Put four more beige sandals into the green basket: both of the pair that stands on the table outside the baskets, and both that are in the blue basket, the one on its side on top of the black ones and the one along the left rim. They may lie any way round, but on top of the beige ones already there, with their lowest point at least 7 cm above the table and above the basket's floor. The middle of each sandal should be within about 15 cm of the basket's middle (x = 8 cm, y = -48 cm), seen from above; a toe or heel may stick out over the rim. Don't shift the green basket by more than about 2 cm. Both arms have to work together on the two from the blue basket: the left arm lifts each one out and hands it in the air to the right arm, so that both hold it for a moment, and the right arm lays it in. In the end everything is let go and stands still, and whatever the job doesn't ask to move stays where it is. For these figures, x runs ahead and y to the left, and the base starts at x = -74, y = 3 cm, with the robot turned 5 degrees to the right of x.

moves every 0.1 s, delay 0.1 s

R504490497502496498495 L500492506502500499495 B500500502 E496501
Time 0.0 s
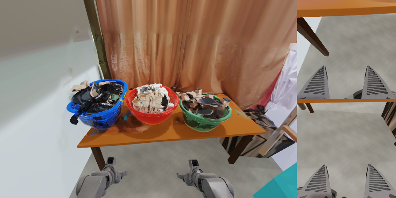C534 R567721349501585552600498501119e557614228 L451718350499586551600501501119e441614230 E500533

R507479495504493497495 L500485512504500498495
R513465489507487493491 L499471522506501496491
R517454486508483491494 L499462529508501494494
R519448484508481490492 L498456534509501495491
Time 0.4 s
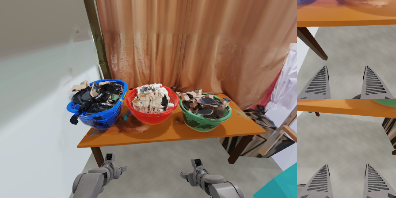C534 R570707348498580560598490516108e566612218 L451708358504582557600495501108e439614230 E500533

R519447485509481490495 L500454535509501495494
R519446486508481489492 L500453536509502496492
R516447485507480489494 L499453536509502496495
R514445488507480489491 L499453536508502497491
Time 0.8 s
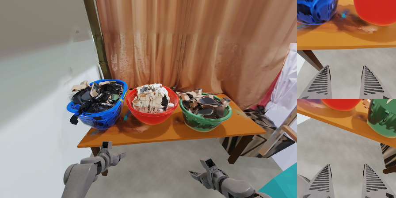C534 R576687344493574567590476536098e583605205 L451692370509575566599490498099e437614233 E500533

R511446488506480490495 L500453536507502498494
R509446488505479490492 L501452537507503498492
R507447488505479489495 L500452538507503499495
R504447488504480489491 L500452538507503500491
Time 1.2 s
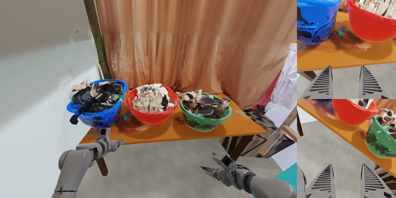C534 R583660341483568571570457557085e602591196 L451672385514567573599487493086e433613242 E500533

R503447489503480490494 L501451538506503500494
R503447490503480489492 L500451537506503501491
R502448490502481490495 L500451538506504501494
R501447492502481490491 L502451537505504502492
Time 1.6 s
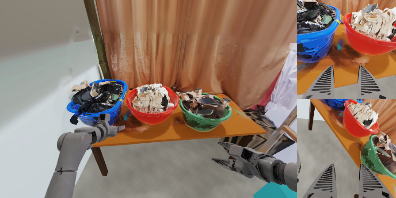C534 R587636339475567570545444570073e612579194 L451654399517561577599489488074e430611254 E500533

R500446493502481490494 L501452537504504503495
R499445495501481489492 L502451538504504504491
R499445496501482489495 L500451538503504505494
R500442499501482489491 L500452537503504506492
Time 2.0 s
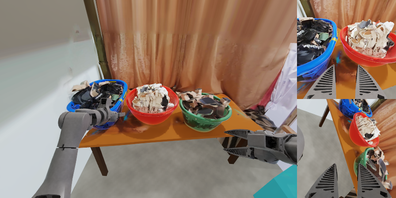C534 R588613337469570564517438577061e620572199 L452637413518559579598495481063e426605269 E500533

R501442501501483490494 L498452536503504506495
R500453503501486492492 L497462528502503505491
R499464503501490493495e519475520 L496471521502501504494
R498481502501495496500e512479508 L497486511
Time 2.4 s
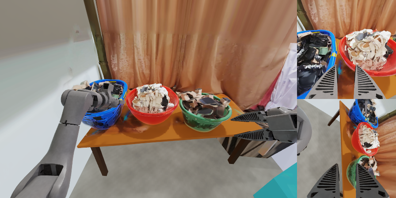C534 R590593338467573559494436576050e627568208 L453622424518558580597502477051e422597281 E500533

R496500498499497499500 L498494504e495494505
R498502498 L497499501e495496502
R498500499 L497500500
R498500499
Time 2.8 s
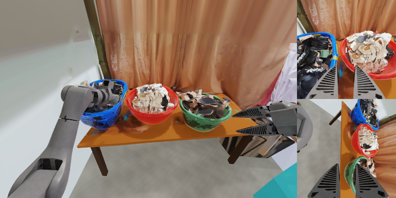C534 R589593338466574558492436576050e629564209 L452621425517558580597503477051e421595283 E500533

hold
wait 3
B505499503
B510499506
B515498508
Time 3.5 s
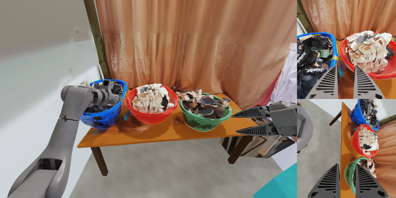C534 R589593337466574558492436577050e629564210 L452621426517558580597503477051e421595284 E500533

B519497510
B521497510
B522496510
B522496510
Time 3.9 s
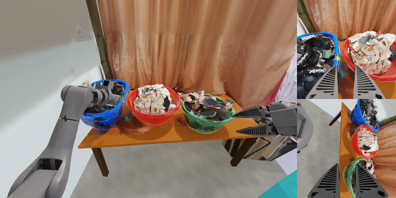C533 R590583336466574558492436577050e630554208 L454611425518558580597503476051e423586283 E500533

B522495511
B522495511
B522495511
B522495510
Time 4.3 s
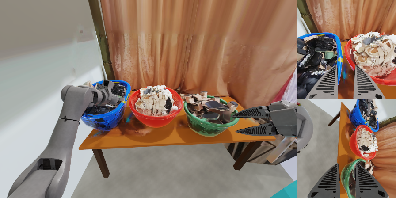C533 R586588338465574558491436577050e628559211 L449616425517558580597503478051e419590283 E500533

B521495510
B521496510
B521496511
B522496511
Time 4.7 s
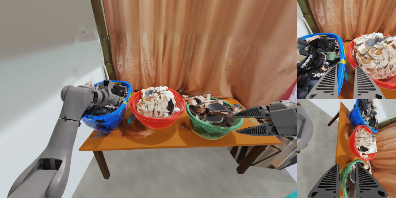C533 R586587340466574558492436577050e627558212 L449615427517558580597503478051e419589285 E500533

B522495511
B522495511
B522495510
B522495510
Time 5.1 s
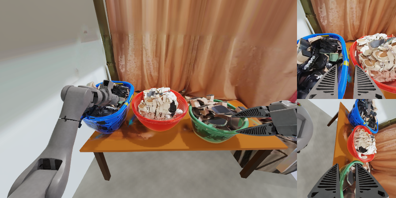C532 R588585343465574558491436577050e630556215 L451614430517558580597503478051e421588287 E500533

B522495510
B522495510
B522495510
B521495511
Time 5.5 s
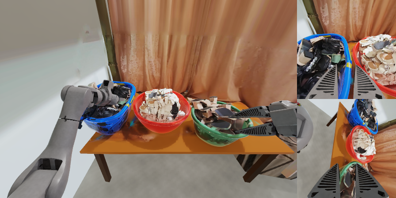C533 R588586335466574558492436577050e629557207 L452614424517558580597503477051e421588281 E500533

B521495511
B521495511
B521495511
B522495510
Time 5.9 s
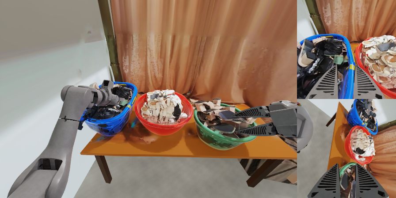C533 R589586342465574557490436577050e632557214 L450615427516558580598503479051e422589285 E500533

B522495510
B522495510
B522496510
B522496511
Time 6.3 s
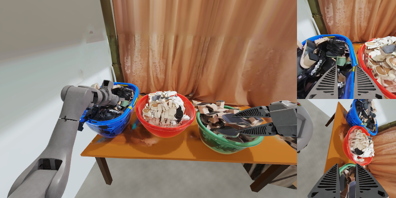C533 R586586335466574558492436577050e626558207 L450615424518558580597503476051e418589282 E500533

B521496511
B521496511
B521496511
B522496510
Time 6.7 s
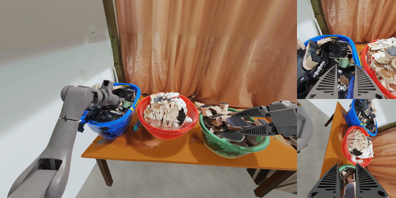C533 R586587341466574558492436577050e627558213 L449615429517558580597503477051e418589286 E500533

B522496510
B522496510
B522496511
B522496511
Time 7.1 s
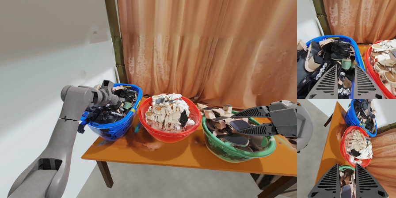C533 R591585338466574558492436577050e632556210 L454613426517558580597503477051e423587284 E500533

B522496511
B522496510
B522496510
B522497510
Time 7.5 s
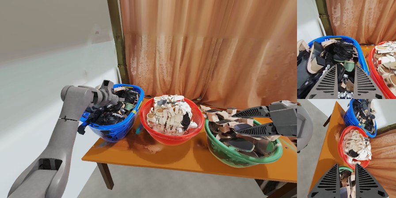C534 R586587341465574558491436577050e628558214 L448615428516558580598503478051e419589285 E500533

B521497511
B521497511
B521497511
B522498510
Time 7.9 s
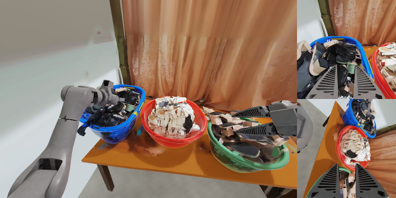C533 R587589340466574558492436577050e628560212 L450617427517558580597503477051e420591285 E500533

B522498510
B522498510
B522498510
B522499511
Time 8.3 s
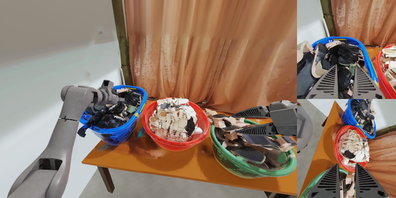C533 R586588336466574558492436577050e627559208 L450616424517558580597503477051e419590282 E500533

B522499511
B523499511
B523499510
B523499510
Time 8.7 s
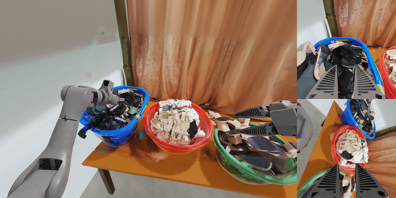C533 R586587341465574558492436577050e627558213 L449615428517558580597503478051e419590286 E500533

B522499510
B522499511
B522499511
B522499511
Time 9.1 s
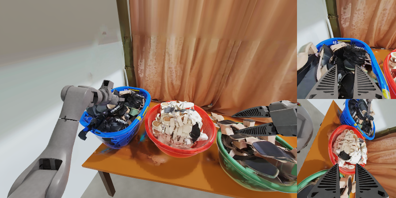C534 R585589337466574558493436577050e624560209 L449617427518558580597503476051e417591285 E500533

B522499511
B522499510
B522499510
B523499510
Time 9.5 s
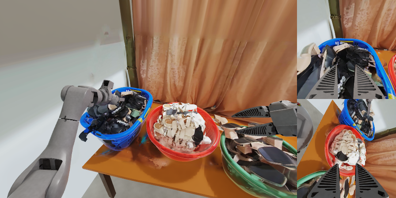C533 R586587341465574558491436577050e628558213 L449616428517558580597503478051e419590285 E500533

B523499510
B523498511
B523498511
B522498511
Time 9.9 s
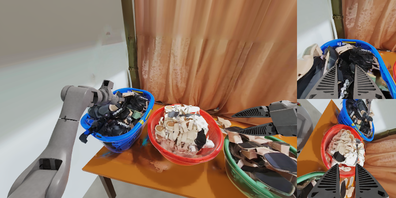C533 R585586339466574558492436577050e625557211 L449614428518558580597503477051e418588286 E500533

B522499510
B522499510
B522499510
B522499511
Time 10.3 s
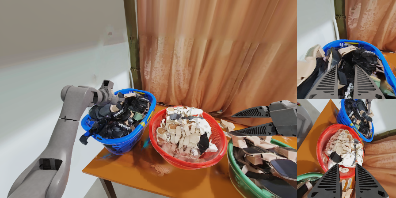C533 R586588340465574558491436577050e628559212 L449616427516558580597503478051e419590284 E500533

B523499511
B523499511
B523499510
B523499510
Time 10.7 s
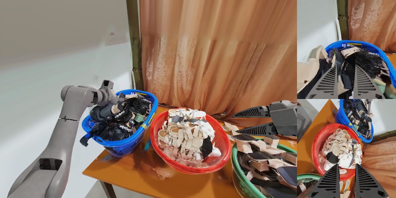C533 R588585334466574558492436577050e628556206 L451613423517558580597503477051e420587281 E500533

B522498510
B522498510
B522498511
B522499511
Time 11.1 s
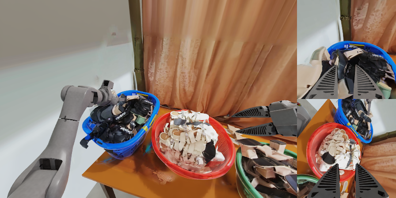C534 R586589337465574558491436577050e628560210 L449617425517558580597503478051e419591282 E500533

B522499511
B523499511
B523499510
B523499510
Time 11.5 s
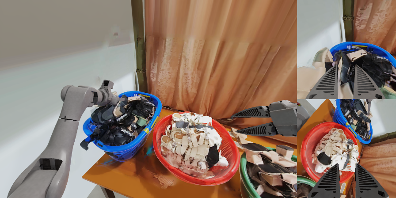C533 R589587336466574558492436577050e630558207 L452615424517558580597503477051e422590282 E500533

B518499508
B513500505
B508500503
hold
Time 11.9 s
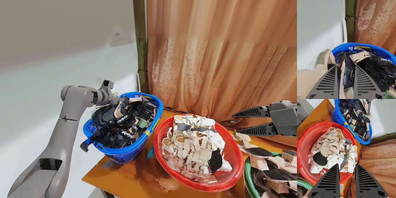C533 R586587339466574558492436577050e627558210 L450615427517558580597503477051e419590285 E500533

hold
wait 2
L500505502497500501500
L500511504495500502500
L499520509493499503500
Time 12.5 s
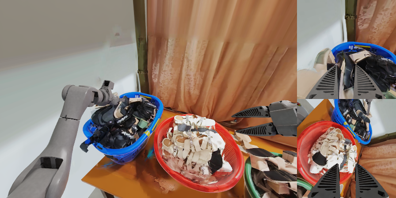C533 R586587338466574558492436577050e627558210 L450618427517561578597503476051e419588287 E500533

L498529512492498503500
L499527511494499502500
L500520510497499501500
L499514507
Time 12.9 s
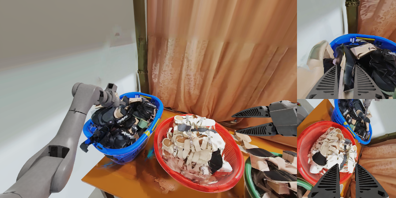C533 R586587338466574558492436577050e627558210 L449630431514568572597504478051e421585292 E500533

L500511505
L500505503500500501460
L500503501499500501460
L500500501500500501467
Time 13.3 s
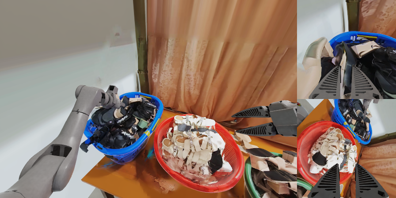C533 R586587338466574558492436577050e627558210 L449632432514568572597504478022e421584293 E500533

L500502499499500500478
L500502499500500500480
L500502499500500500481
L500502499499500500481
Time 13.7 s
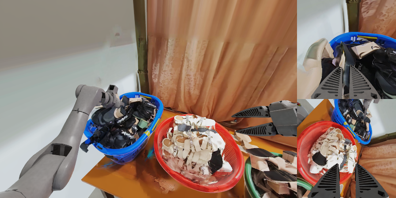C533 R586587338466574558492436577050e627558210 L450632433514568572597504478019e421584293 E500533

L500502499
L500502499
L500502499
L500502498
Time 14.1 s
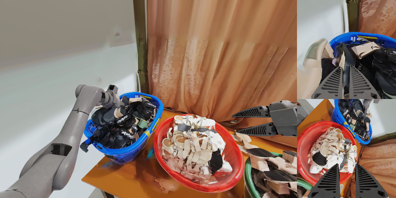C533 R586587338466574558492436577050e627558210 L450632433514568572597504478018e421583293 E500533

L500502498
L500502499
L500502499
L500502498
L500502498
L501490497500505500490
L502478496501509499490
L508461491502515499484
L512449488504520500490
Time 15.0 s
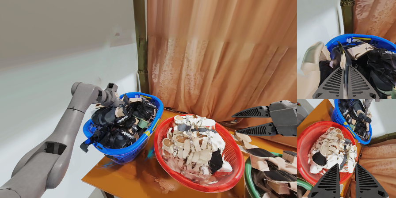C533 R586587338466574558492436577050e626558210 L454625430525567570594502465004e415579293 E500533

L523453482505522503500
L534462477506522506500
L545474472507522507500
L548480471507522507500
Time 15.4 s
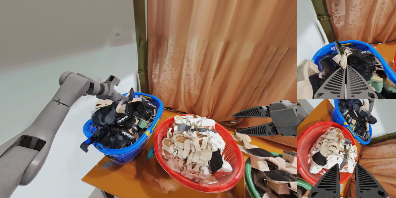C533 R586587338466574558492436577050e626558210 L468610421542564564578511438000e405571292 E500533

L551488469506522508499
L550488469507522509499
L549487469508521509499
L549489469509520509499
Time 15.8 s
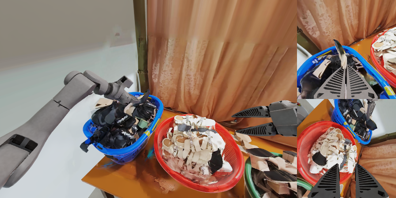C533 R586587338466574558492436577050e626558210 L487608408553565555556522420000e402567292 E500533

L551490468509519508499
L551490466509519508499
L551490465510519508499
L551490466511519508499
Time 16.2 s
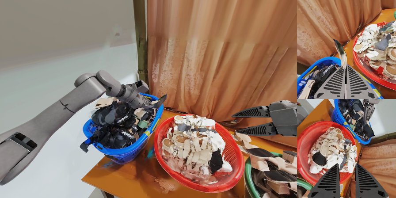C533 R586587338466574558492436577050e626558210 L511606392560566546525538411000e403564296 E500533

L551491465511519507499
L552490464511519507499
L553490463512518507499
L553489463512517506499
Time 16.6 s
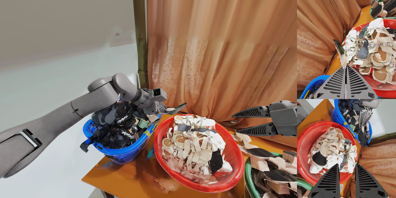C533 R586587338466574558492436577050e626558210 L531606377563567539497552415000e408561301 E500533

L553490461512517506499
L552490460513518506499
L552489460513518505499
L552489460513517505499
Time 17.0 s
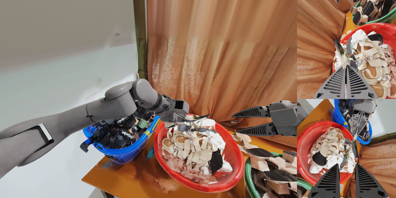C533 R586587338466574558492436577050e626558210 L552605360566567534473563428000e416559308 E500533

L544489466511514504499
L536489473509511503499
L520492487506506501499
L508494497503502500499
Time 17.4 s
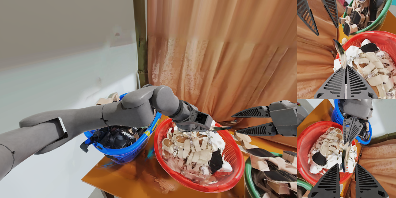C533 R586587338466574558492436577050e626558210 L565604349568567531460569440000e425556313 E500533

L502496502
L501497501
L500497502
L500497502
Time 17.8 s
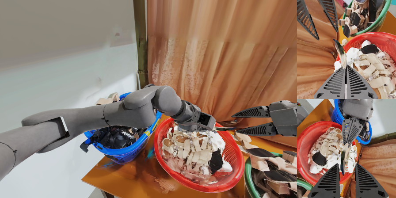C533 R586587338466574558492436577050e626558210 L566603349568566531459570441000e426556314 E500533

L500498501
hold
hold
hold
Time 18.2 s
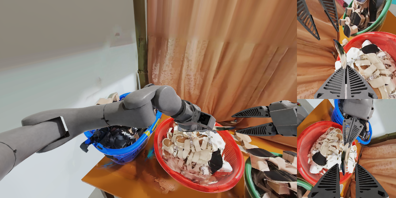C533 R586587338466574558492436577050e627558210 L566603349568566532460570441000e426555314 E500533

hold
R498507503
R495513505500501501500
R491526513499501500494
R487535520499501500494e506490509
R487533522500500500494e507490513
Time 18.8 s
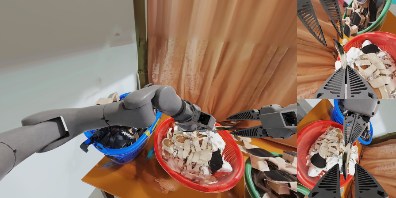C533 R582596344466574558494436577043e627558212 L566603349568566532460570441000e426555314 E500533

R489531519
R493522516
R495515512
R499507506500501499460
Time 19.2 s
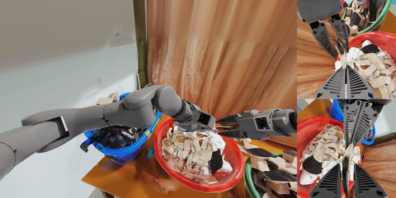C533 R578605350465574558493437577041e629556216 L566603349568566532460570441000e426555314 E500533

R501502502500501499460
R501501501500500499480
R501500501500500500494 L500502498
R501500501500500500494 L500502498
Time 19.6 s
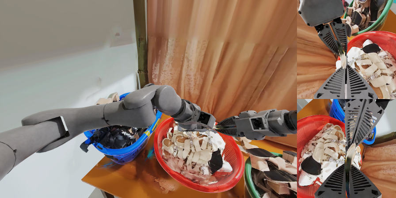C533 R578606350466574558493437577006e629555218 L566602350568566533460571441001e426555314 E500533

R501500501500500500494 L500502497
L500502497
L500502497
L500502497
L500502497
L500502497
L500502497
L500502497
L500502497
L500502497499501500539
L500502497499501500539
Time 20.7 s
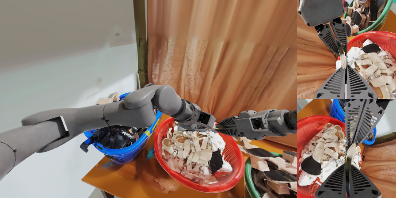C533 R578606350466574557493437577006e630555218 L566602350568566532460571442013e426555314 E500533

L500502499499500500526
L500501501500499500505
hold
hold
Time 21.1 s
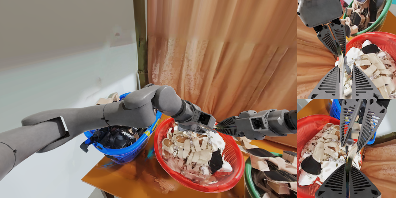C533 R578606350466574558493437577005e630555218 L566603349568566532460570441038e425555314 E500533

hold
L493492498
L485486496
L470479499497498500500
L459475502495495499500
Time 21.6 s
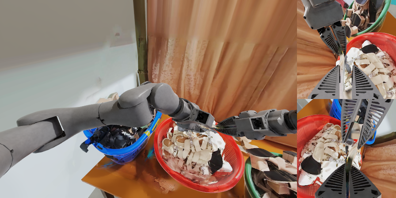C533 R578606350466574558493437577005e629556216 L560597348568566531461569440038e420554312 E500533

R513498492501504499496 L452480514493492498500
R527496483502507499496 L451489520491490497500
R546496471503512498496 L452497528490488497500
R556497463503514497496 L455503529489487496500
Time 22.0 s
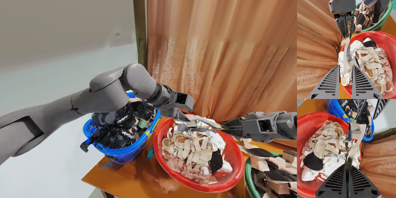C533 R588604345472572563500434575005e625557207 L542589356567566533473564428038e408553305 E500533

R561499458502516497496 L456507534489485495500
R562500458502516497496 L458510535489485495500
R562501458503516497496 L459511535489485495506
R562500459503516497496e455506458 L459511535490484495506
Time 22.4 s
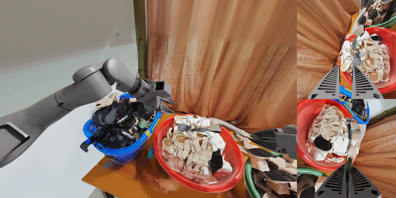C533 R612603331489570571513431571005e611559187 L525590370565566538493554416041e401555298 E500533

R561502458503516497496e456505465 L459512534491483495509
R561503459503516497496 L460513533491483495506
R562507459503516497496 L460513532491483494509
R562510458503515496496 L459512532491483494506
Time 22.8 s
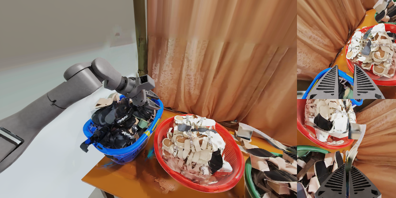C533 R636604316508566575526427563005e595561175 L509593384561565545518544412051e398559293 E500533

R560516459503515497496 L459514530492483494509
R558519459502515497496 L459512529493483494507
R552528464502514497496 L460514527492483494509
R547535468503512498496 L460513528492482494506
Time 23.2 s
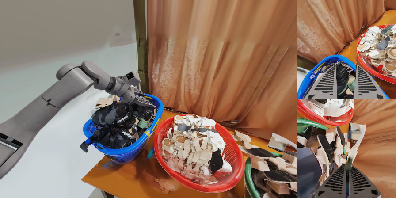C533 R660612301526563573535423554005e584564171 L492597397554565553542533416061e397562290 E500533

R530540479502508499496 L460512528493482494509
R516543489501504499496 L460512527494482494506
R506534497 L459512526494482494508
R503524499 L460513525494482494506
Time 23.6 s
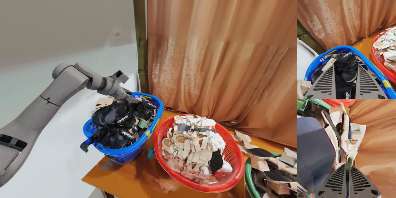C533 R668628295532561573538422549005e580569172 L474600409545566561565522428071e399566290 E500533

R501508502500499499514 L459512526495482494500
R501499503499499500510 L459512526495482494500e507504505
R502494504499499500522 L458513527495482495500e508502508
R503493504500500500514 L458510528495482495500
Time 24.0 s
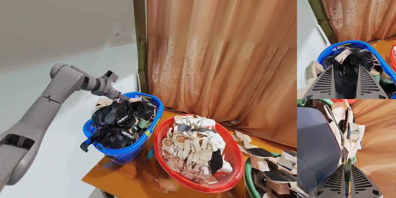C533 R669630296532561573538422549020e580570173 L456606420533567566583512446074e402568292 E500533

R498489496500500500508 L459509529496483495500
R493486487 L458509529497483496500
R487476472 L460511529497483496500
R482467462 L462511529498484496500
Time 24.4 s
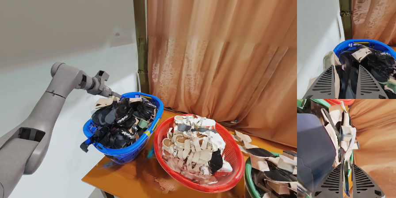C533 R667622293532560573538421548027e577567170 L438611431520569569595505468074e407569296 E500533

R484474466 L473508523499488498500
R488483474 L483505518500493499500
R494491486 L493501511500497499500
R497498493 L496498505
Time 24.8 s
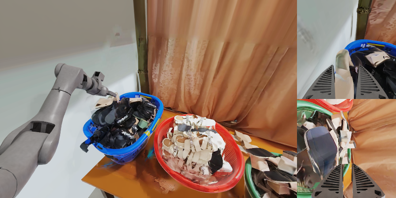C533 R663614284532560573538421548027e571560166 L430615437514570570598502479074e411568300 E500533

R498501497 L499496503
R498501498 L499496502
R498500498 L499496502
R499500498 L499496502
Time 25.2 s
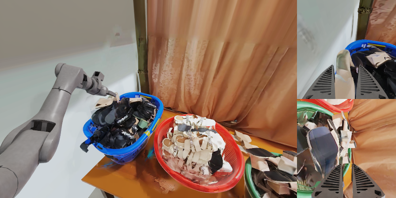C533 R663614283532561573538421549027e570559165 L430614438514570570598502479074e411567300 E500533

L499497501
hold
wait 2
L499502501499500501500
L498505502497500501500
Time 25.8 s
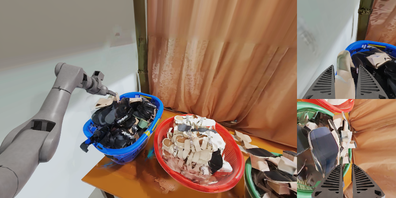C533 R663614283532561573538422549027e570558165 L430614438513570570598502479074e412565302 E500533

L499513504493500502500
L499517507491501502500
L500517510493501501500
L500516511496500501500
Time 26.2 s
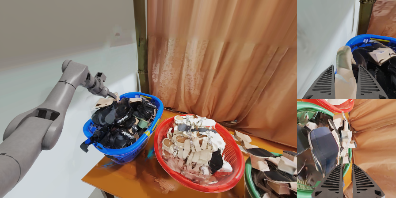C533 R663614282532561573538422549027e570558165 L428621440511577562598503479074e414558307 E500533

L503515509
L505513508498500500500
L503510507
L503506506
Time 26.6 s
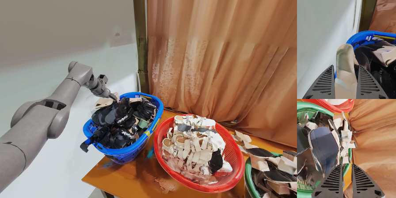C533 R663614282532561573538422549027e570558165 L429627444511579560598503479074e418553311 E500533

L502503503500500500460
L501502501500500500460
L502501500500501500460
L502501500500501500460
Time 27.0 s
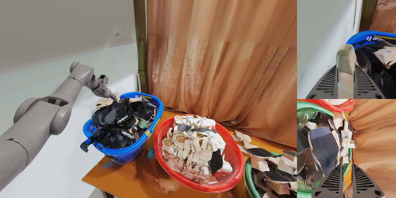C533 R663614282532561573538422549027e570558165 L429628445510579560598503479050e419551312 E500533

L502501499500500500460
L501501499500500500460
L501502498
L501502499
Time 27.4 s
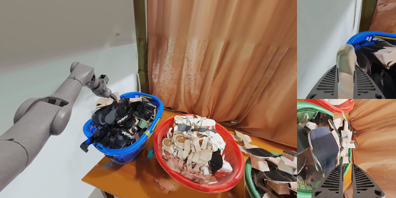C533 R663614282532561573538422549027e570558165 L429627445510579561598504479050e419552312 E500533

L501502499
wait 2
R498494500500500500505 L504490495502501498490
R496489499500500500505 L507479491504502497490
R487482503501498502507 L518469482507507497490
R479478506501496505505 L529463475510512498490
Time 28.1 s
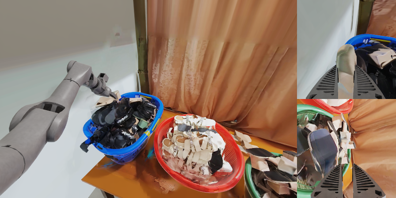C533 R661610283531561573538422549032e570557164 L433621442515576563597502476050e415557308 E500533

R469480512501494507508 L538471471511517500490
R463484516501492508506 L542481469510520502490
R461488520502491509508 L545488470509521504490
R460490521502491509505 L546490472510522505490
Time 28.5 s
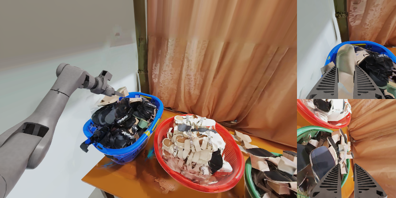C533 R647602288516562577543425551042e572551163 L452609430533566568586508450050e405567296 E500533

R460492522502492509507 L547493473510523505490
R460493523502492509505 L547495473509523506490
R460494523502491510508 L547496472509523506490
R460496523502491510506 L546495473510523506490
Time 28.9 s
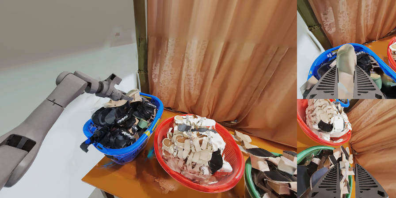C533 R631598297499560580547430554050e577549163 L473608419550561561565521427050e400568290 E500533

R460497523502491510508 L544496473510523507490
R460497523502492510505 L545496473510523507490
R460497524502492510507 L544494473510522507490
R460497525503492510506 L545492472510522507490
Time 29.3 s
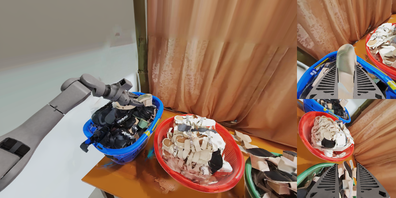C533 R615597306481557580550435557058e584550165 L492608406563559550535535413050e399566290 E500533

R459497525503491510508 L546490470511521507490
R460496525503491510505 L546489469511521507490
R461497525502492510507 L546490467511521507490
R461497525502492510506 L545488467511520507490
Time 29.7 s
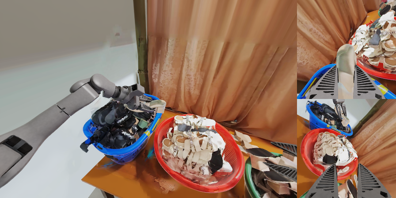C533 R601596314466551579552440561066e591553169 L509608394569561539508547412050e400565292 E500533

R461497525503492510508 L546487463511519507490
R461497525503491510505 L547486462512519507490
R462497525503492510507 L546485460512518507490
R461497525503492509506 L544484458512517507490
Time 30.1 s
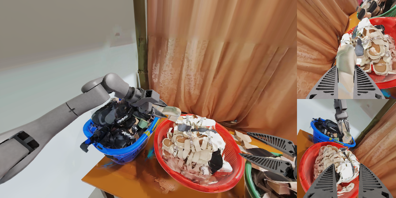C533 R583595323448541575553446566076e600560177 L529606376572564527477559422050e404563297 E500533

R464496525503492509508 L543483456512516506490
R466495525503493509506 L542482455512515506490e511485517
R474496520503495506507 L533484463510512505490e509483516
R482496515502496504505 L523481476510508503490
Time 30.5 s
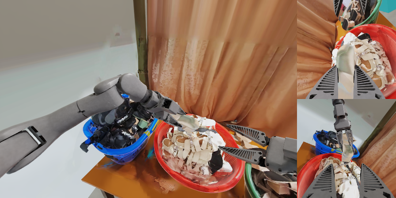C533 R571594330438533571552450569084e606566185 L543603359571567521458564436050e408560302 E500533

R492497508501498502500 L512487489506504501490
R497498504 L505493496
R499499502 L501496502
R499499502 L501496502
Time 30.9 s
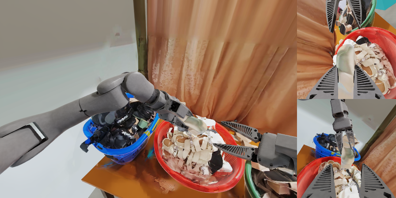C533 R568594333435531570552451570086e608568188 L548600354571567522453567442050e410558305 E500533

R499499502 L500497502
L500498502
L500498501
hold
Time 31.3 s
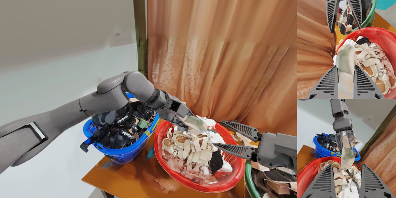C533 R568593333435530570552451570086e609568189 L548599355571567522454568443050e410558305 E500533

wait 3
R495502505
R490504511
R480508522
R473511531
R473510531
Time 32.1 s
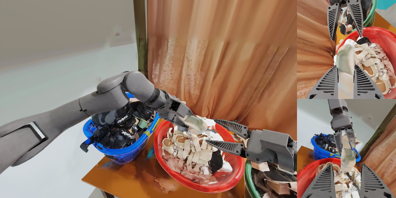C533 R560597341435530570553452570086e611570194 L548599355571567522454568443050e410558305 E500533

R476509528500500499500
R483507521500500499496
R488505515
R495502508501500499460
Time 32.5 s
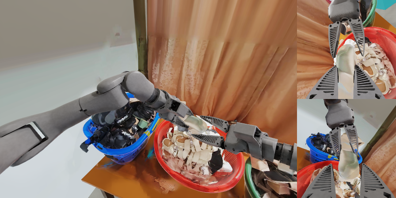C533 R552600350435530570553452570083e615573203 L548599355571567522454568443049e410558305 E500533

R500501503501500499460
R502502501500500499460
R501502500500500499460
R501502500500500499460
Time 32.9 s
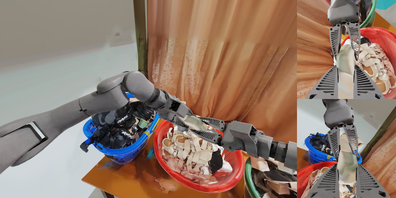C533 R552600351435530570553452570055e616574204 L548599354571567522453568443049e410558305 E500533

R501502500500500499460
R501502499
R501502499
R501502500
R501502500
R501502499
R501502499
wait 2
L500500501500499500529
L500500501500499500529
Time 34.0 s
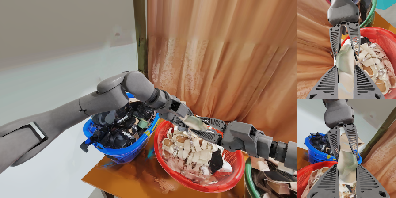C533 R552600351435530570553451570055e616574204 L548599354571567522453568443051e410558305 E500533

L500500501500500500526
L500501499500500500505
hold
hold
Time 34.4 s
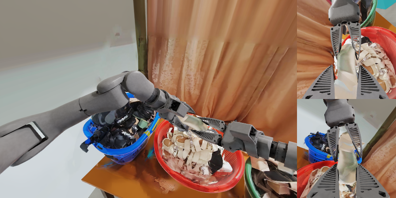C533 R552600351436530570553451570055e616574204 L548599355571567523454568443077e410558305 E500533

hold
L494495498
L488489496
L475478491
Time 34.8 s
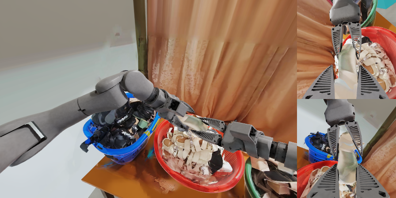C533 R552600351436531570553451570055e616574204 L546596355571567523454568443077e406555303 E500533

L466471488e470473485
L461469487e466467481
L459464493
R507499494499502504490 L469473494
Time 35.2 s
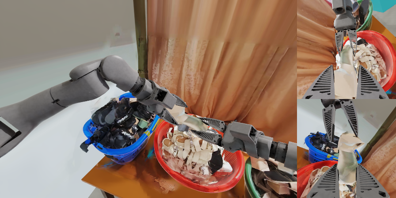C533 R552600351436531570553451570055e614574202 L532582350571566523455568443077e397548297 E500533

R514499488498504508490 L479485493
R529501476496511512490 L490493495e491481493
R540504466494517515490 L497499497e494482497
R545508460493521516490 L499496501
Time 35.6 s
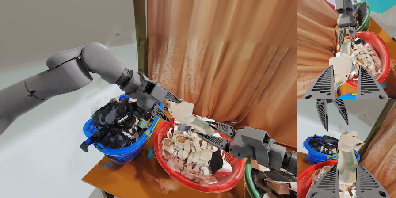C533 R562601342441525577568464564055e606571191 L527579349571567523454568442077e392542293 E500533

R547508461493522516490 L500497499
R547508460492522515490 L501498497
R547509460492522515490 L501499497
R547510460492522514490 Le498489500
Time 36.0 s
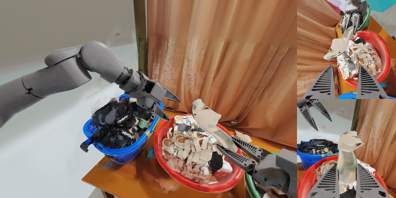C533 R580604327460523589589487543055e588562172 L527579349571567523454568443077e391539293 E500533

R546510461492522514490 Le498488500
R545511460492522514490 L498496502
R545513460492521514490 L500500500
R545516459492521514490 L500502499
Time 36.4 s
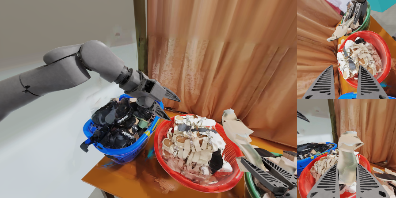C533 R598608312483527595598509516054e573551163 L527578349571567523454568443077e391537292 E500533

R545519459492521514490e468479493 L500502499
R543528460492520513490e474489496
R541533462492519511490 Le499491500
R528538474495513508490 Le499490500
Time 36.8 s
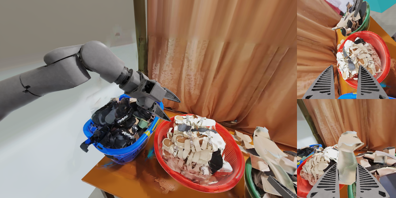C533 R614616298501535594596525490054e564545161 L527579348571567522454568443077e391537292 E500533

R516541485497507505490 L499497502
R507533497499503502490
R501524502
R500511503
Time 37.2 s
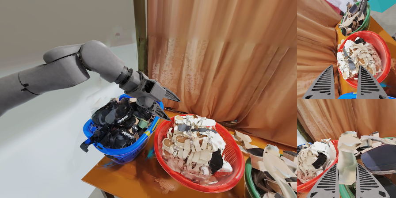C533 R620631292507539592593530480054e562550162 L526578349571567523454568443077e390535292 E500533

R500502503
R500499503
R499500503
R499500502
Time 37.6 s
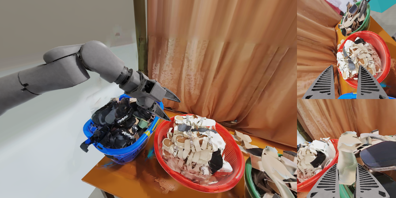C533 R620633292507539592593530480054e562552162 L526579348571567523454568443077e390535292 E500533

hold
hold
hold
R499500501501500500519
R498500500501500501519
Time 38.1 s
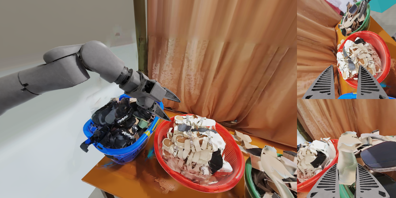C533 R620633293508538592593530480055e561551162 L527579348571567523454568443077e390535292 E500533

R495490490501500501518
R493480480
R494460475499499499500
R495444474498498498500
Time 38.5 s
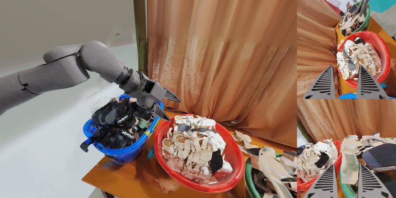C533 R617624288506537593594530482071e559543161 L527579348571567523454568443077e390535292 E500533

R500442490495494494500
R507446506493490490500
R514462525491486487507
R522475535489483485507
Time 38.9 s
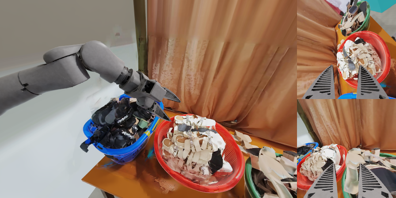C533 R622601290501544590599514492074e567526160 L527579348571567523454568443077e390535292 E500533

R527488542489482485510
R532498543489482485507e581505523
R536505545490483485510e579513533
R537506547491483485507
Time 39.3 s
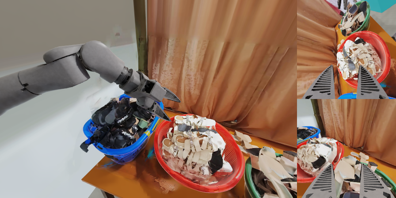C533 R634597305493556583599493513084e593523167 L527579348571567523454568443077e390535292 E500533

R535510550491483485500
R534514551490484486500
R532516552490484486500e554515565
R530518553490484486500e544520569
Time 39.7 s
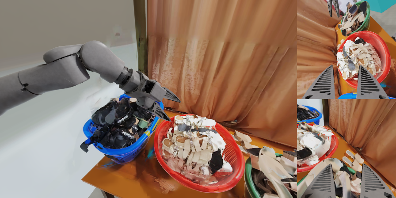C533 R652602327489569571588473540089e621526191 L527579348571567523454568443077e390535292 E500533

R528514558491484486500
R525514560491484485500
R517515548492486488500
R510515538494489492500e507519555
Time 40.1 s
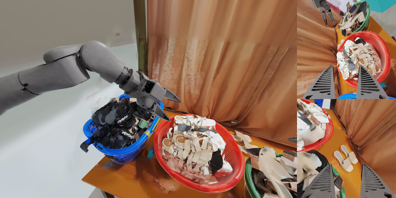C533 R663606348491579561570462560089e633532216 L527579348571567523454568443077e390535292 E500533

R504510520497494496500e502514530
R498498512
R499498502
hold
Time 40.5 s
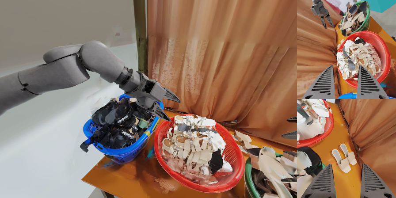C533 R664609353490581558566461565089e634535226 L527579348571567523454568443077e390535292 E500533

hold
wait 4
B500498506
B499496512
B498493516
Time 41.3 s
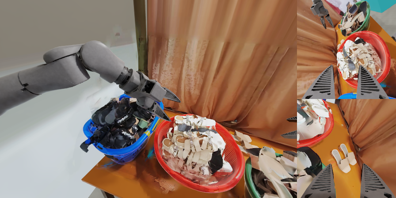C533 R664609354490581558565461565089e634535227 L526579348571567523454568443077e390535291 E500533

B497490519
B497488520
B496486520
B496486521
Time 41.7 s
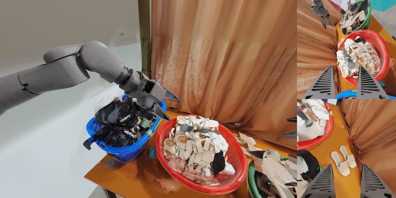C533 R664609355490581558565461566089e635535227 L526579348570567523454568442077e390535291 E500533

B496486521
B496486521
B496486521
B496486520
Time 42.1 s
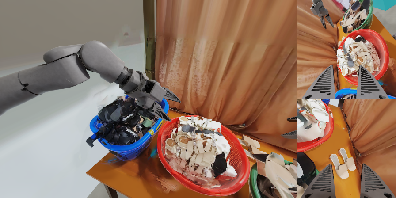C533 R664608355489581558564461566089e636535228 L527578348570567524455568442077e391534289 E500533

B496486520
B496486520
B496486521
B496486521
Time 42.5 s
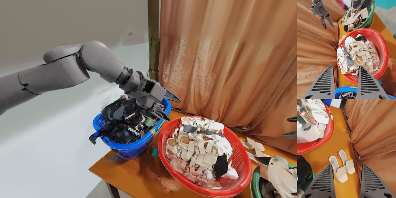C533 R663609353490581558565461565089e633536226 L525579347571567523454568443077e389536290 E500533

B496485521
B497485521
B496485521
B496486521
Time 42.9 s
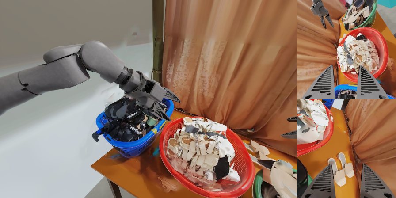C533 R665607355490581558565461565089e635534228 L528577350571567523454568443077e391534293 E500533

B496486520
B496486520
B496486520
B496485521
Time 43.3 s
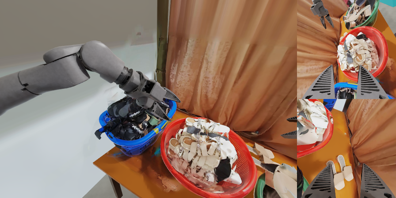C534 R663613352490581558565461565089e633539225 L525583346570567523454568443077e389539289 E500533

B496485521
B496486521
B496486520
B496486520
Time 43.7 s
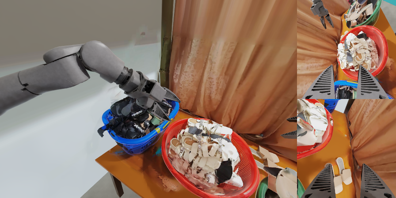C533 R661609356490581558565461566089e632535228 L524579349570567523455568442077e388535291 E500533

B496486520
B496485520
B497488515
B498491510
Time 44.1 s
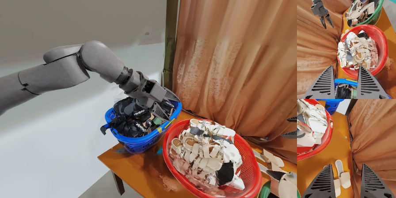C532 R666610356491581558566461564089e634537229 L528580352571567522454568443077e391536297 E500533

B499494505
hold
hold
hold
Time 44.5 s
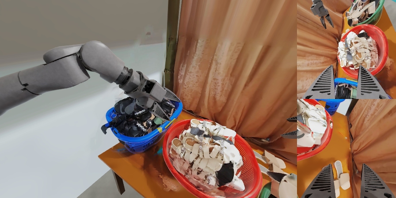C533 R664610352491581558566461565089e634536225 L527580348571567522454568443077e390536292 E500533

hold
R501511492502500500500
R502522484504500499500
R503543481507499499500
R503558482509499499500
R503561485502496499500
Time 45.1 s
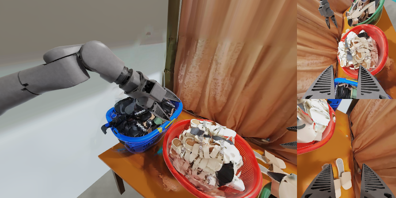C533 R666627345492577564564455562089e633539220 L527580348571567522454568443077e390536292 E500533

R501558489495493498500e500520521
R497559490487489497500e501522537
R495553493483487496500
R492556502484488496500
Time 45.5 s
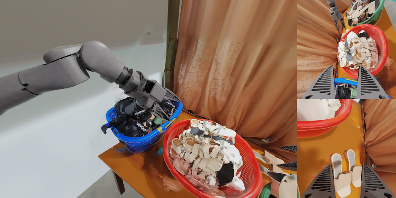C533 R667650338488585552556463574089e632545225 L527580348571567522454568443077e390536292 E500533

R492537504491493498500
R494538519493493498500e497544534
R496538530495495498500e491557537
R495543536497495498500e484568542
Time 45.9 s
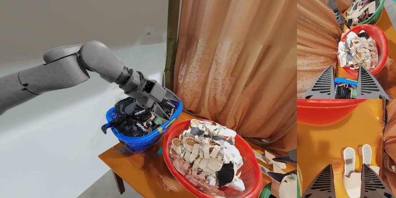C533 R666667331487592537549474583089e631554234 L527580348571567522454568443077e390536292 E500533

R491535538498496499500e485559539
R483528541500496501500e486548537
R479516543501496502500e489535533
R483503540503497502500e492521526
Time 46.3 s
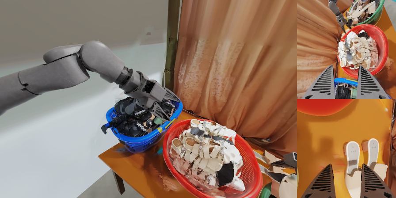C533 R667676331488594532547477585089e630564238 L527580348571567522454568443077e390536292 E500533

R491492532504499501500
R498496511
hold
R499502498
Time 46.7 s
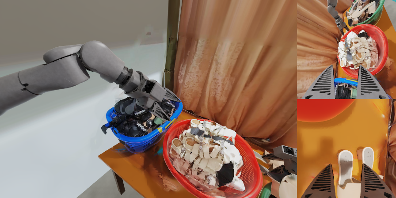C533 R664675341486593535546475585089e628569244 L527580348571567522454568443077e390536292 E500533

R499502498
R499502498
R499502498
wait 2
R499504500
R497507500501501500500
R496513506
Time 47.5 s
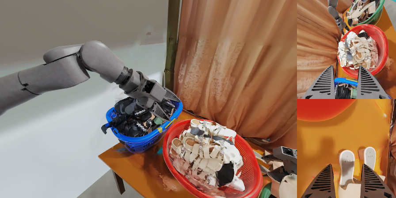C533 R663677340487593535546475585089e627571245 L527580348571567522454568443077e390536292 E500533

R496519508e487524509
R496518513e485526515
R492516515
R494512512
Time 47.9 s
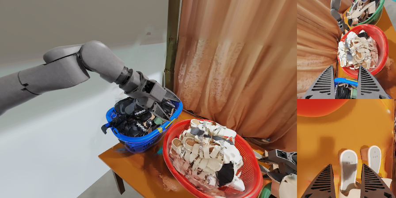C533 R662686342487593534547475585089e623577248 L527580348571567522454568443077e390536292 E500533

R496506511
R498502508501500500460
R499499505501500500460
R500498503501500500460
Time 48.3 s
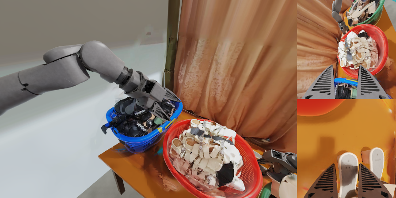C533 R661688344487593535547474585057e621580251 L527580348571567522454568443077e390536292 E500533

R500499501500500500460
R500499501500500500460
R500499501500500500460
hold
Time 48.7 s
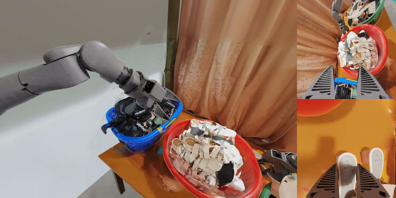C533 R661687344487593535547474585057e622578249 L527580348571567522454568443077e390536292 E500533

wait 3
R500487497501500500490
R500475493502500501490
R509460483503501503490
R515450477504501504490
R519446472505500504490
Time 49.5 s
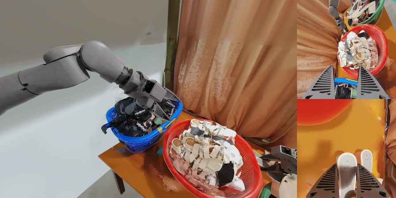C533 R663673344484590541549471582057e626572243 L527580348571567522454568443077e390536292 E500533

R518452466505500505490e503488474
R517456459503500506490e498500476
R515457456503501507490
R510455457501500505490
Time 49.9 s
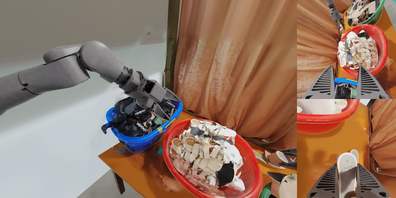C533 R671645334477583550551466579057e629563232 L527580348571567522454568443077e390536292 E500533

R504454457501499505490
R497457453499498504490
R495456453498499503490
R491460450496500502490e499473455
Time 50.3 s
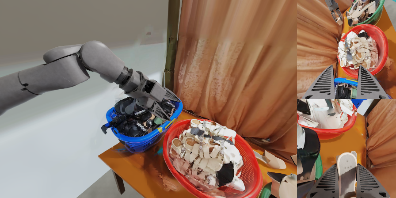C533 R672623319472581551551467579057e629557220 L527580348571567522454568443077e390536292 E500533

R488463447495500501490e498458448
R480470442493501501490
R478473440493503500490
R471476441493505500490
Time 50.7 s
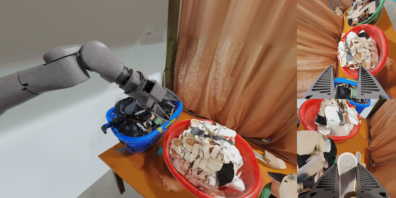C533 R665607299473584547552471580057e625544201 L527580348571567522454568443077e390536292 E500533

R467479442493507499490e467457438
R462485444494509498490e457452437
R461491443493510497490
R458497445494511497490
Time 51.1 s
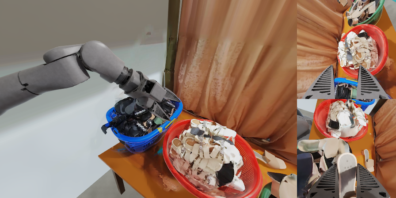C533 R650601278480589542559477577057e610530178 L527580348571567522454568443077e390536292 E500533

R457501450495512496490e433460456
R460511455495512496490e433463466
R462520457494511497490
R477528472496508498490
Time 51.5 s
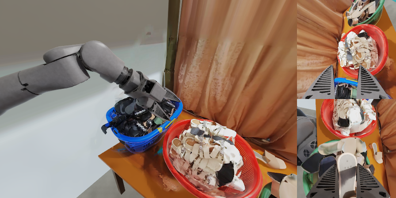C533 R633606261490592538569479569057e589520164 L527580348571567522454568443077e390536292 E500533

R490533485499504499490
R498528495
R500520502
R500510503
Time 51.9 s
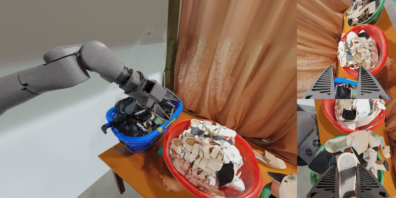C533 R630618257492593537571479567057e581522161 L527580348571567522454568443077e390536292 E500533

R501502502
R502499501
R502499501
R502499501
R502499501
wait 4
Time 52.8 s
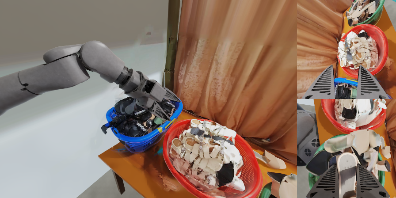C533 R631618257492592537571479567057e581523161 L527580348571567522454568443077e390536292 E500533

R500500501500500500540
R500500501500500500540
R500500500500500500540
R500500500500501500522
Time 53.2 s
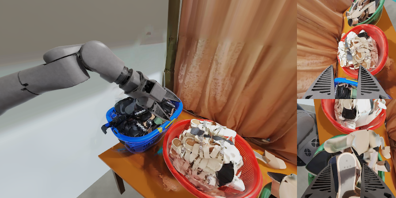C533 R631618257492592537571479567093e582523161 L527580348571567522454568443077e390536292 E500533

R500500500500501500513
R499500500499500500506
hold
hold
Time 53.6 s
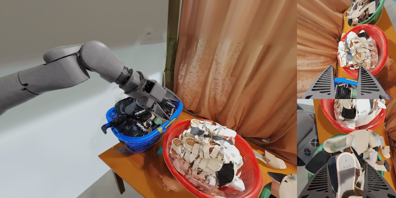C533 R631618258493593537571479567109e581522161 L527580348571567522454568443077e390536292 E500533

hold
R500487497
R500473495
R503459498503500500500
R506450503505500501500
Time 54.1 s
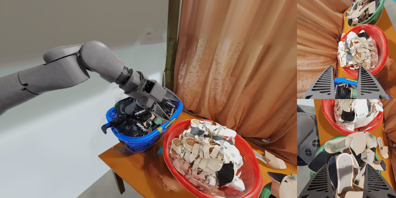C533 R631608257492592539571478567109e581520161 L527580348571567522454568443077e390536292 E500533

R514460521510501502500
R520473537515501503500
R523487553519500503495
R526496561521499503495e534536510
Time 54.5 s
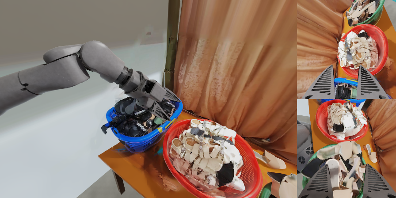C533 R637596267490585552573471562108e584523162 L527580348571567522454568443077e390536292 E500533

R525506564521498505492e539542516
R524511564519498505495
R524517565516497504493
R524521564514496504500
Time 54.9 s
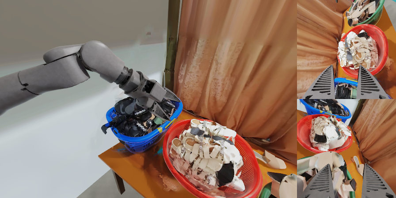C533 R647600291485567572575461553098e599539169 L527580348571567522454568443077e390536292 E500533

R523525563511495504493
R523528562509494503495
R522532560506493502500e536544564
R520533559503492501500e532538571
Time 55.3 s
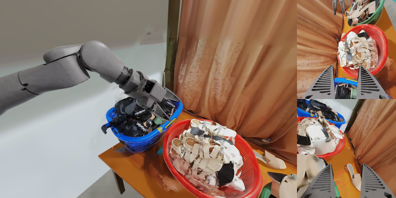C533 R658615315475556579575460552089e615558191 L527580348571567522454568443077e390536292 E500533

R519533559501492499500
R519534558498492497500
R518536556494493492500
R518530558492493489500
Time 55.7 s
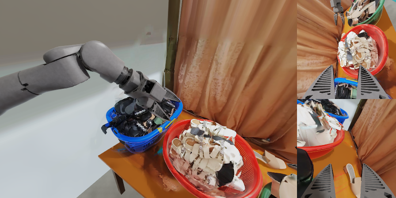C533 R663632332469560574570462560089e624568216 L527580348571567522454568443077e390536292 E500533

R513531552488494484500
R514522552486496480500
R506532541483497479500
R505534536483497478500e501498534
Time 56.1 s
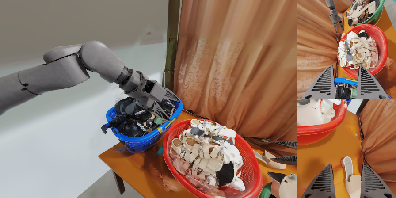C533 R667653349481582554557464574089e628568239 L527580348571567522454568443077e390536292 E500533

R504537538487498480500e491519541
R500537546492500485500
R497528544497500492500
R498518541501500497500
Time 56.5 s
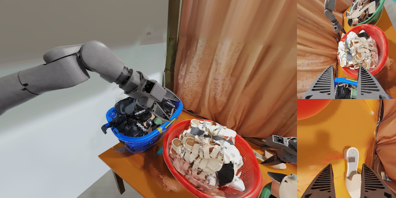C533 R669673358500593537547467582089e625573252 L527580348571567522454568443077e390536292 E500533

R499509523
R497499512
R500498503
hold
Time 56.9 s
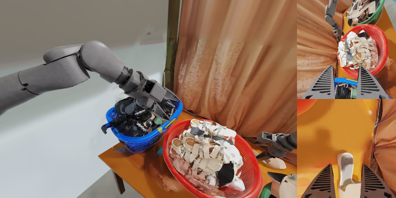C533 R668676364500592539547466581089e620578261 L527580348571567522454568443077e390536292 E500533

hold
hold
hold
hold
hold
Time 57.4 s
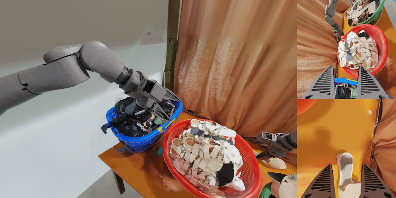C533 R668675364501592539547465581089e620578261 L527580348571567522454568443077e390536292 E500533

R500504500
R500507500500499499500
R499513505
R500518509
R499518512
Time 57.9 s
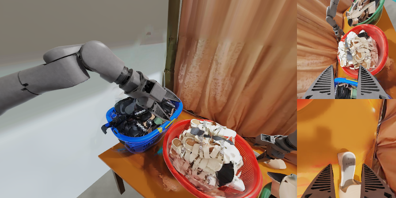C533 R669682364502593537545466583089e618579265 L527580348571567522454568443077e390536292 E500533

R499514514
R499510513
R498506512
R499502509502500500460
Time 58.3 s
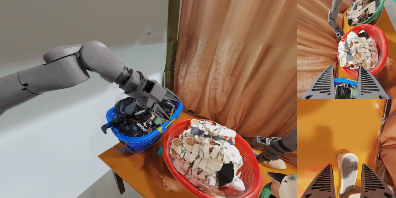C533 R669687367501593538545466582089e612581274 L527580348571567522454568443077e390536292 E500533

R499499506501499500460
R500499502500500500460
R500499502501500500460
R501499501501500500460
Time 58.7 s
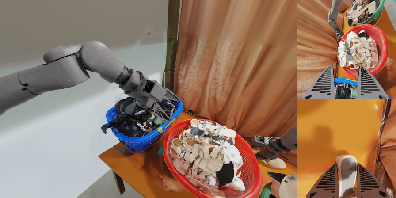C533 R668687368501592538544465583059e611581276 L527580348571567522454568443077e390536292 E500533

R502500500501501500460
hold
hold
hold
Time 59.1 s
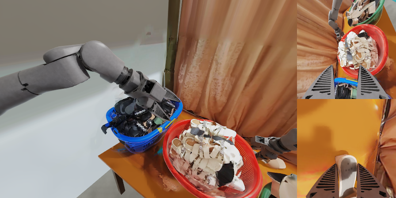C533 R668687368501592539545465582059e612581273 L527580348571567522454568443077e390536292 E500533

hold
R498486495
R496473489500501500490
R500462467500504500490
R503453457501507501490
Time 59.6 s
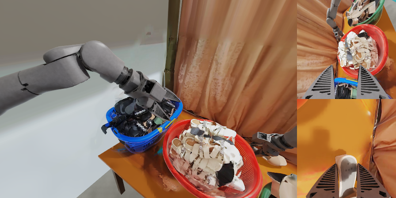C533 R667674368500590544549462578058e619577261 L527580348571567522454568443077e390536292 E500533

R508451447501508500490
R507453442500508500490e517467427
R504450436501508500490e504484425
R504447428502509501490e495495419
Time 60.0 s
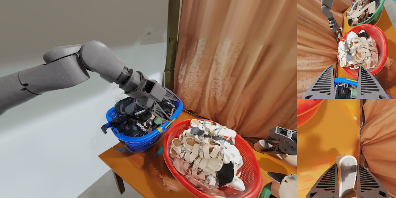C533 R669653359503586550557457570058e627568237 L527580348571567522454568443077e390536292 E500533

R510443418502508498490e490498415
R514441415502506497490e485497417
R509447416501504496490e481495423
R499463427500501497490
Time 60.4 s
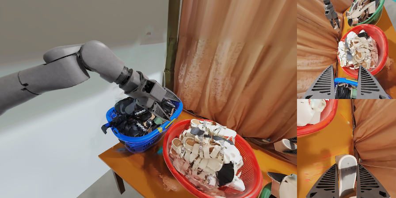C533 R673627335510582556560450563058e624567213 L527580348571567522454568443077e390536292 E500533

R489467438500500498490
R486466440501500498490
R478472438500502500490e471483446
R473475437499504503490e468477446
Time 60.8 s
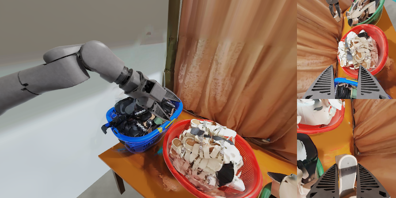C533 R667611312512581558559447561058e613564191 L527580348571567522454568443077e390536292 E500533

R469483436498506505490
R466487435498508507490
R466496441498509507490e452478457
R468504446498509507490e450473460
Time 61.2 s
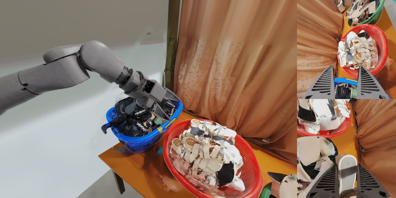C533 R653604290510582557569453556058e599559174 L527580348571567522454568443077e390536292 E500533

R480521461498506504490
R490533478499503502490
R496531491e485495493
R500523497e494493495
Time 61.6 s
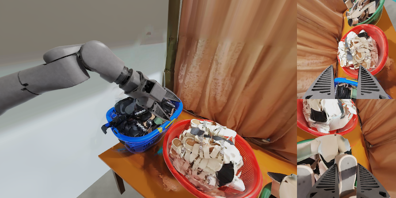C533 R647614280509583555574457552058e587554166 L527580348571567522454568443077e390536292 E500533

R501514496
R502505498
R501501499
R501501499
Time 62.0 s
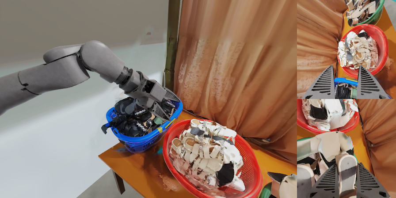C533 R648618279509583555574457552058e585553165 L527580348571567522454568443077e390536292 E500533

R501501499
hold
hold
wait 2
R500501500500500500540
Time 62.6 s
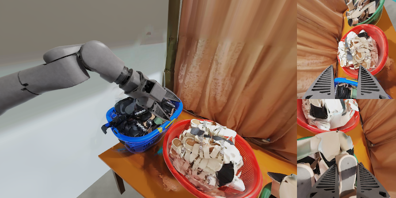C533 R648618279510583555574457552058e585553165 L527580348571567522454568443077e390536292 E500533

R500500500500500500540
R500500500500500500540
R500500499500500500521
R500500499500500500512
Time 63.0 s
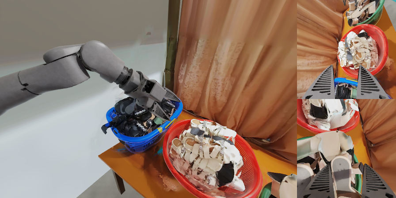C533 R648618279510583555574457552101e585553165 L527580348571567522454568443077e390536292 E500533

R500500499500500500505
hold
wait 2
R499488496
R498476492500502500500
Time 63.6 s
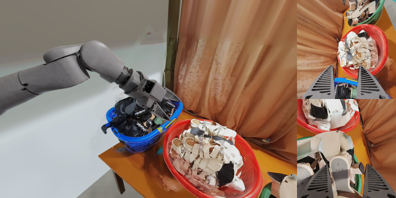C533 R649616278510583554573457552109e584551165 L527580348571567522454568443077e390536292 E500533

R493458485500506501500
R493445478500510501500e483468487
R493456479499509501500e483466488
R495470482499508501500
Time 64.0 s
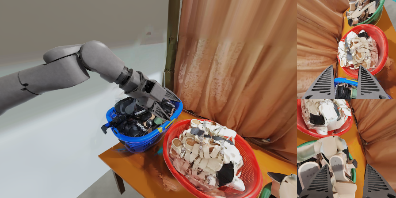C533 R647599273515583554577456546109e581545162 L527580348571567522454568443077e390536292 E500533

R496485491500505501500
R496497496e496493498
R496500500e499495499
R498500501
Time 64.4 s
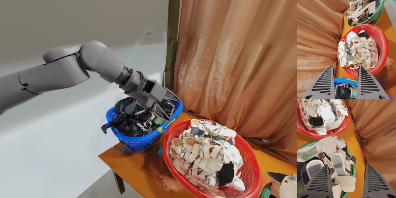C533 R647593269518583552580457542109e578540160 L527580348571567522454568443077e390536292 E500533

R497500502
R497500502
R498500502
hold
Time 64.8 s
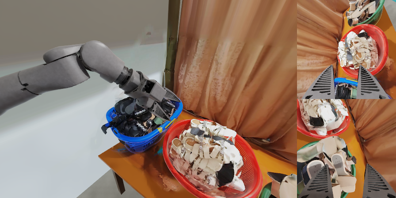C533 R646593270518583552580457542109e578539160 L527580348571567522454568443077e390536292 E500533

hold
hold
hold
hold
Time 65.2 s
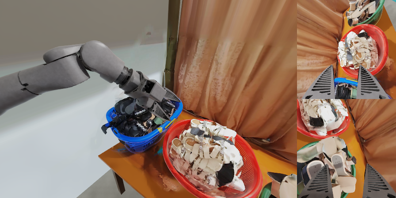C533 R646593270517583553580457542109e578539160 L527580348571567522454568443077e390536292 E500533

hold
hold
hold
hold
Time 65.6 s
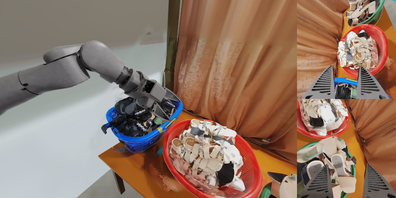C533 R646593270517583553580457542109e578539160 L527580348571567522454568443077e390536292 E500533

hold
hold
hold
hold
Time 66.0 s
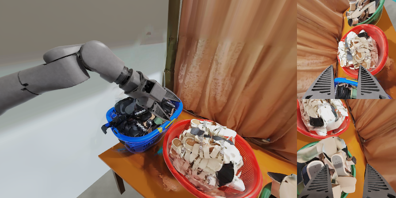C533 R646593270517583553580457542109e578539160 L527580348571567522454568443077e390536292 E500533

done
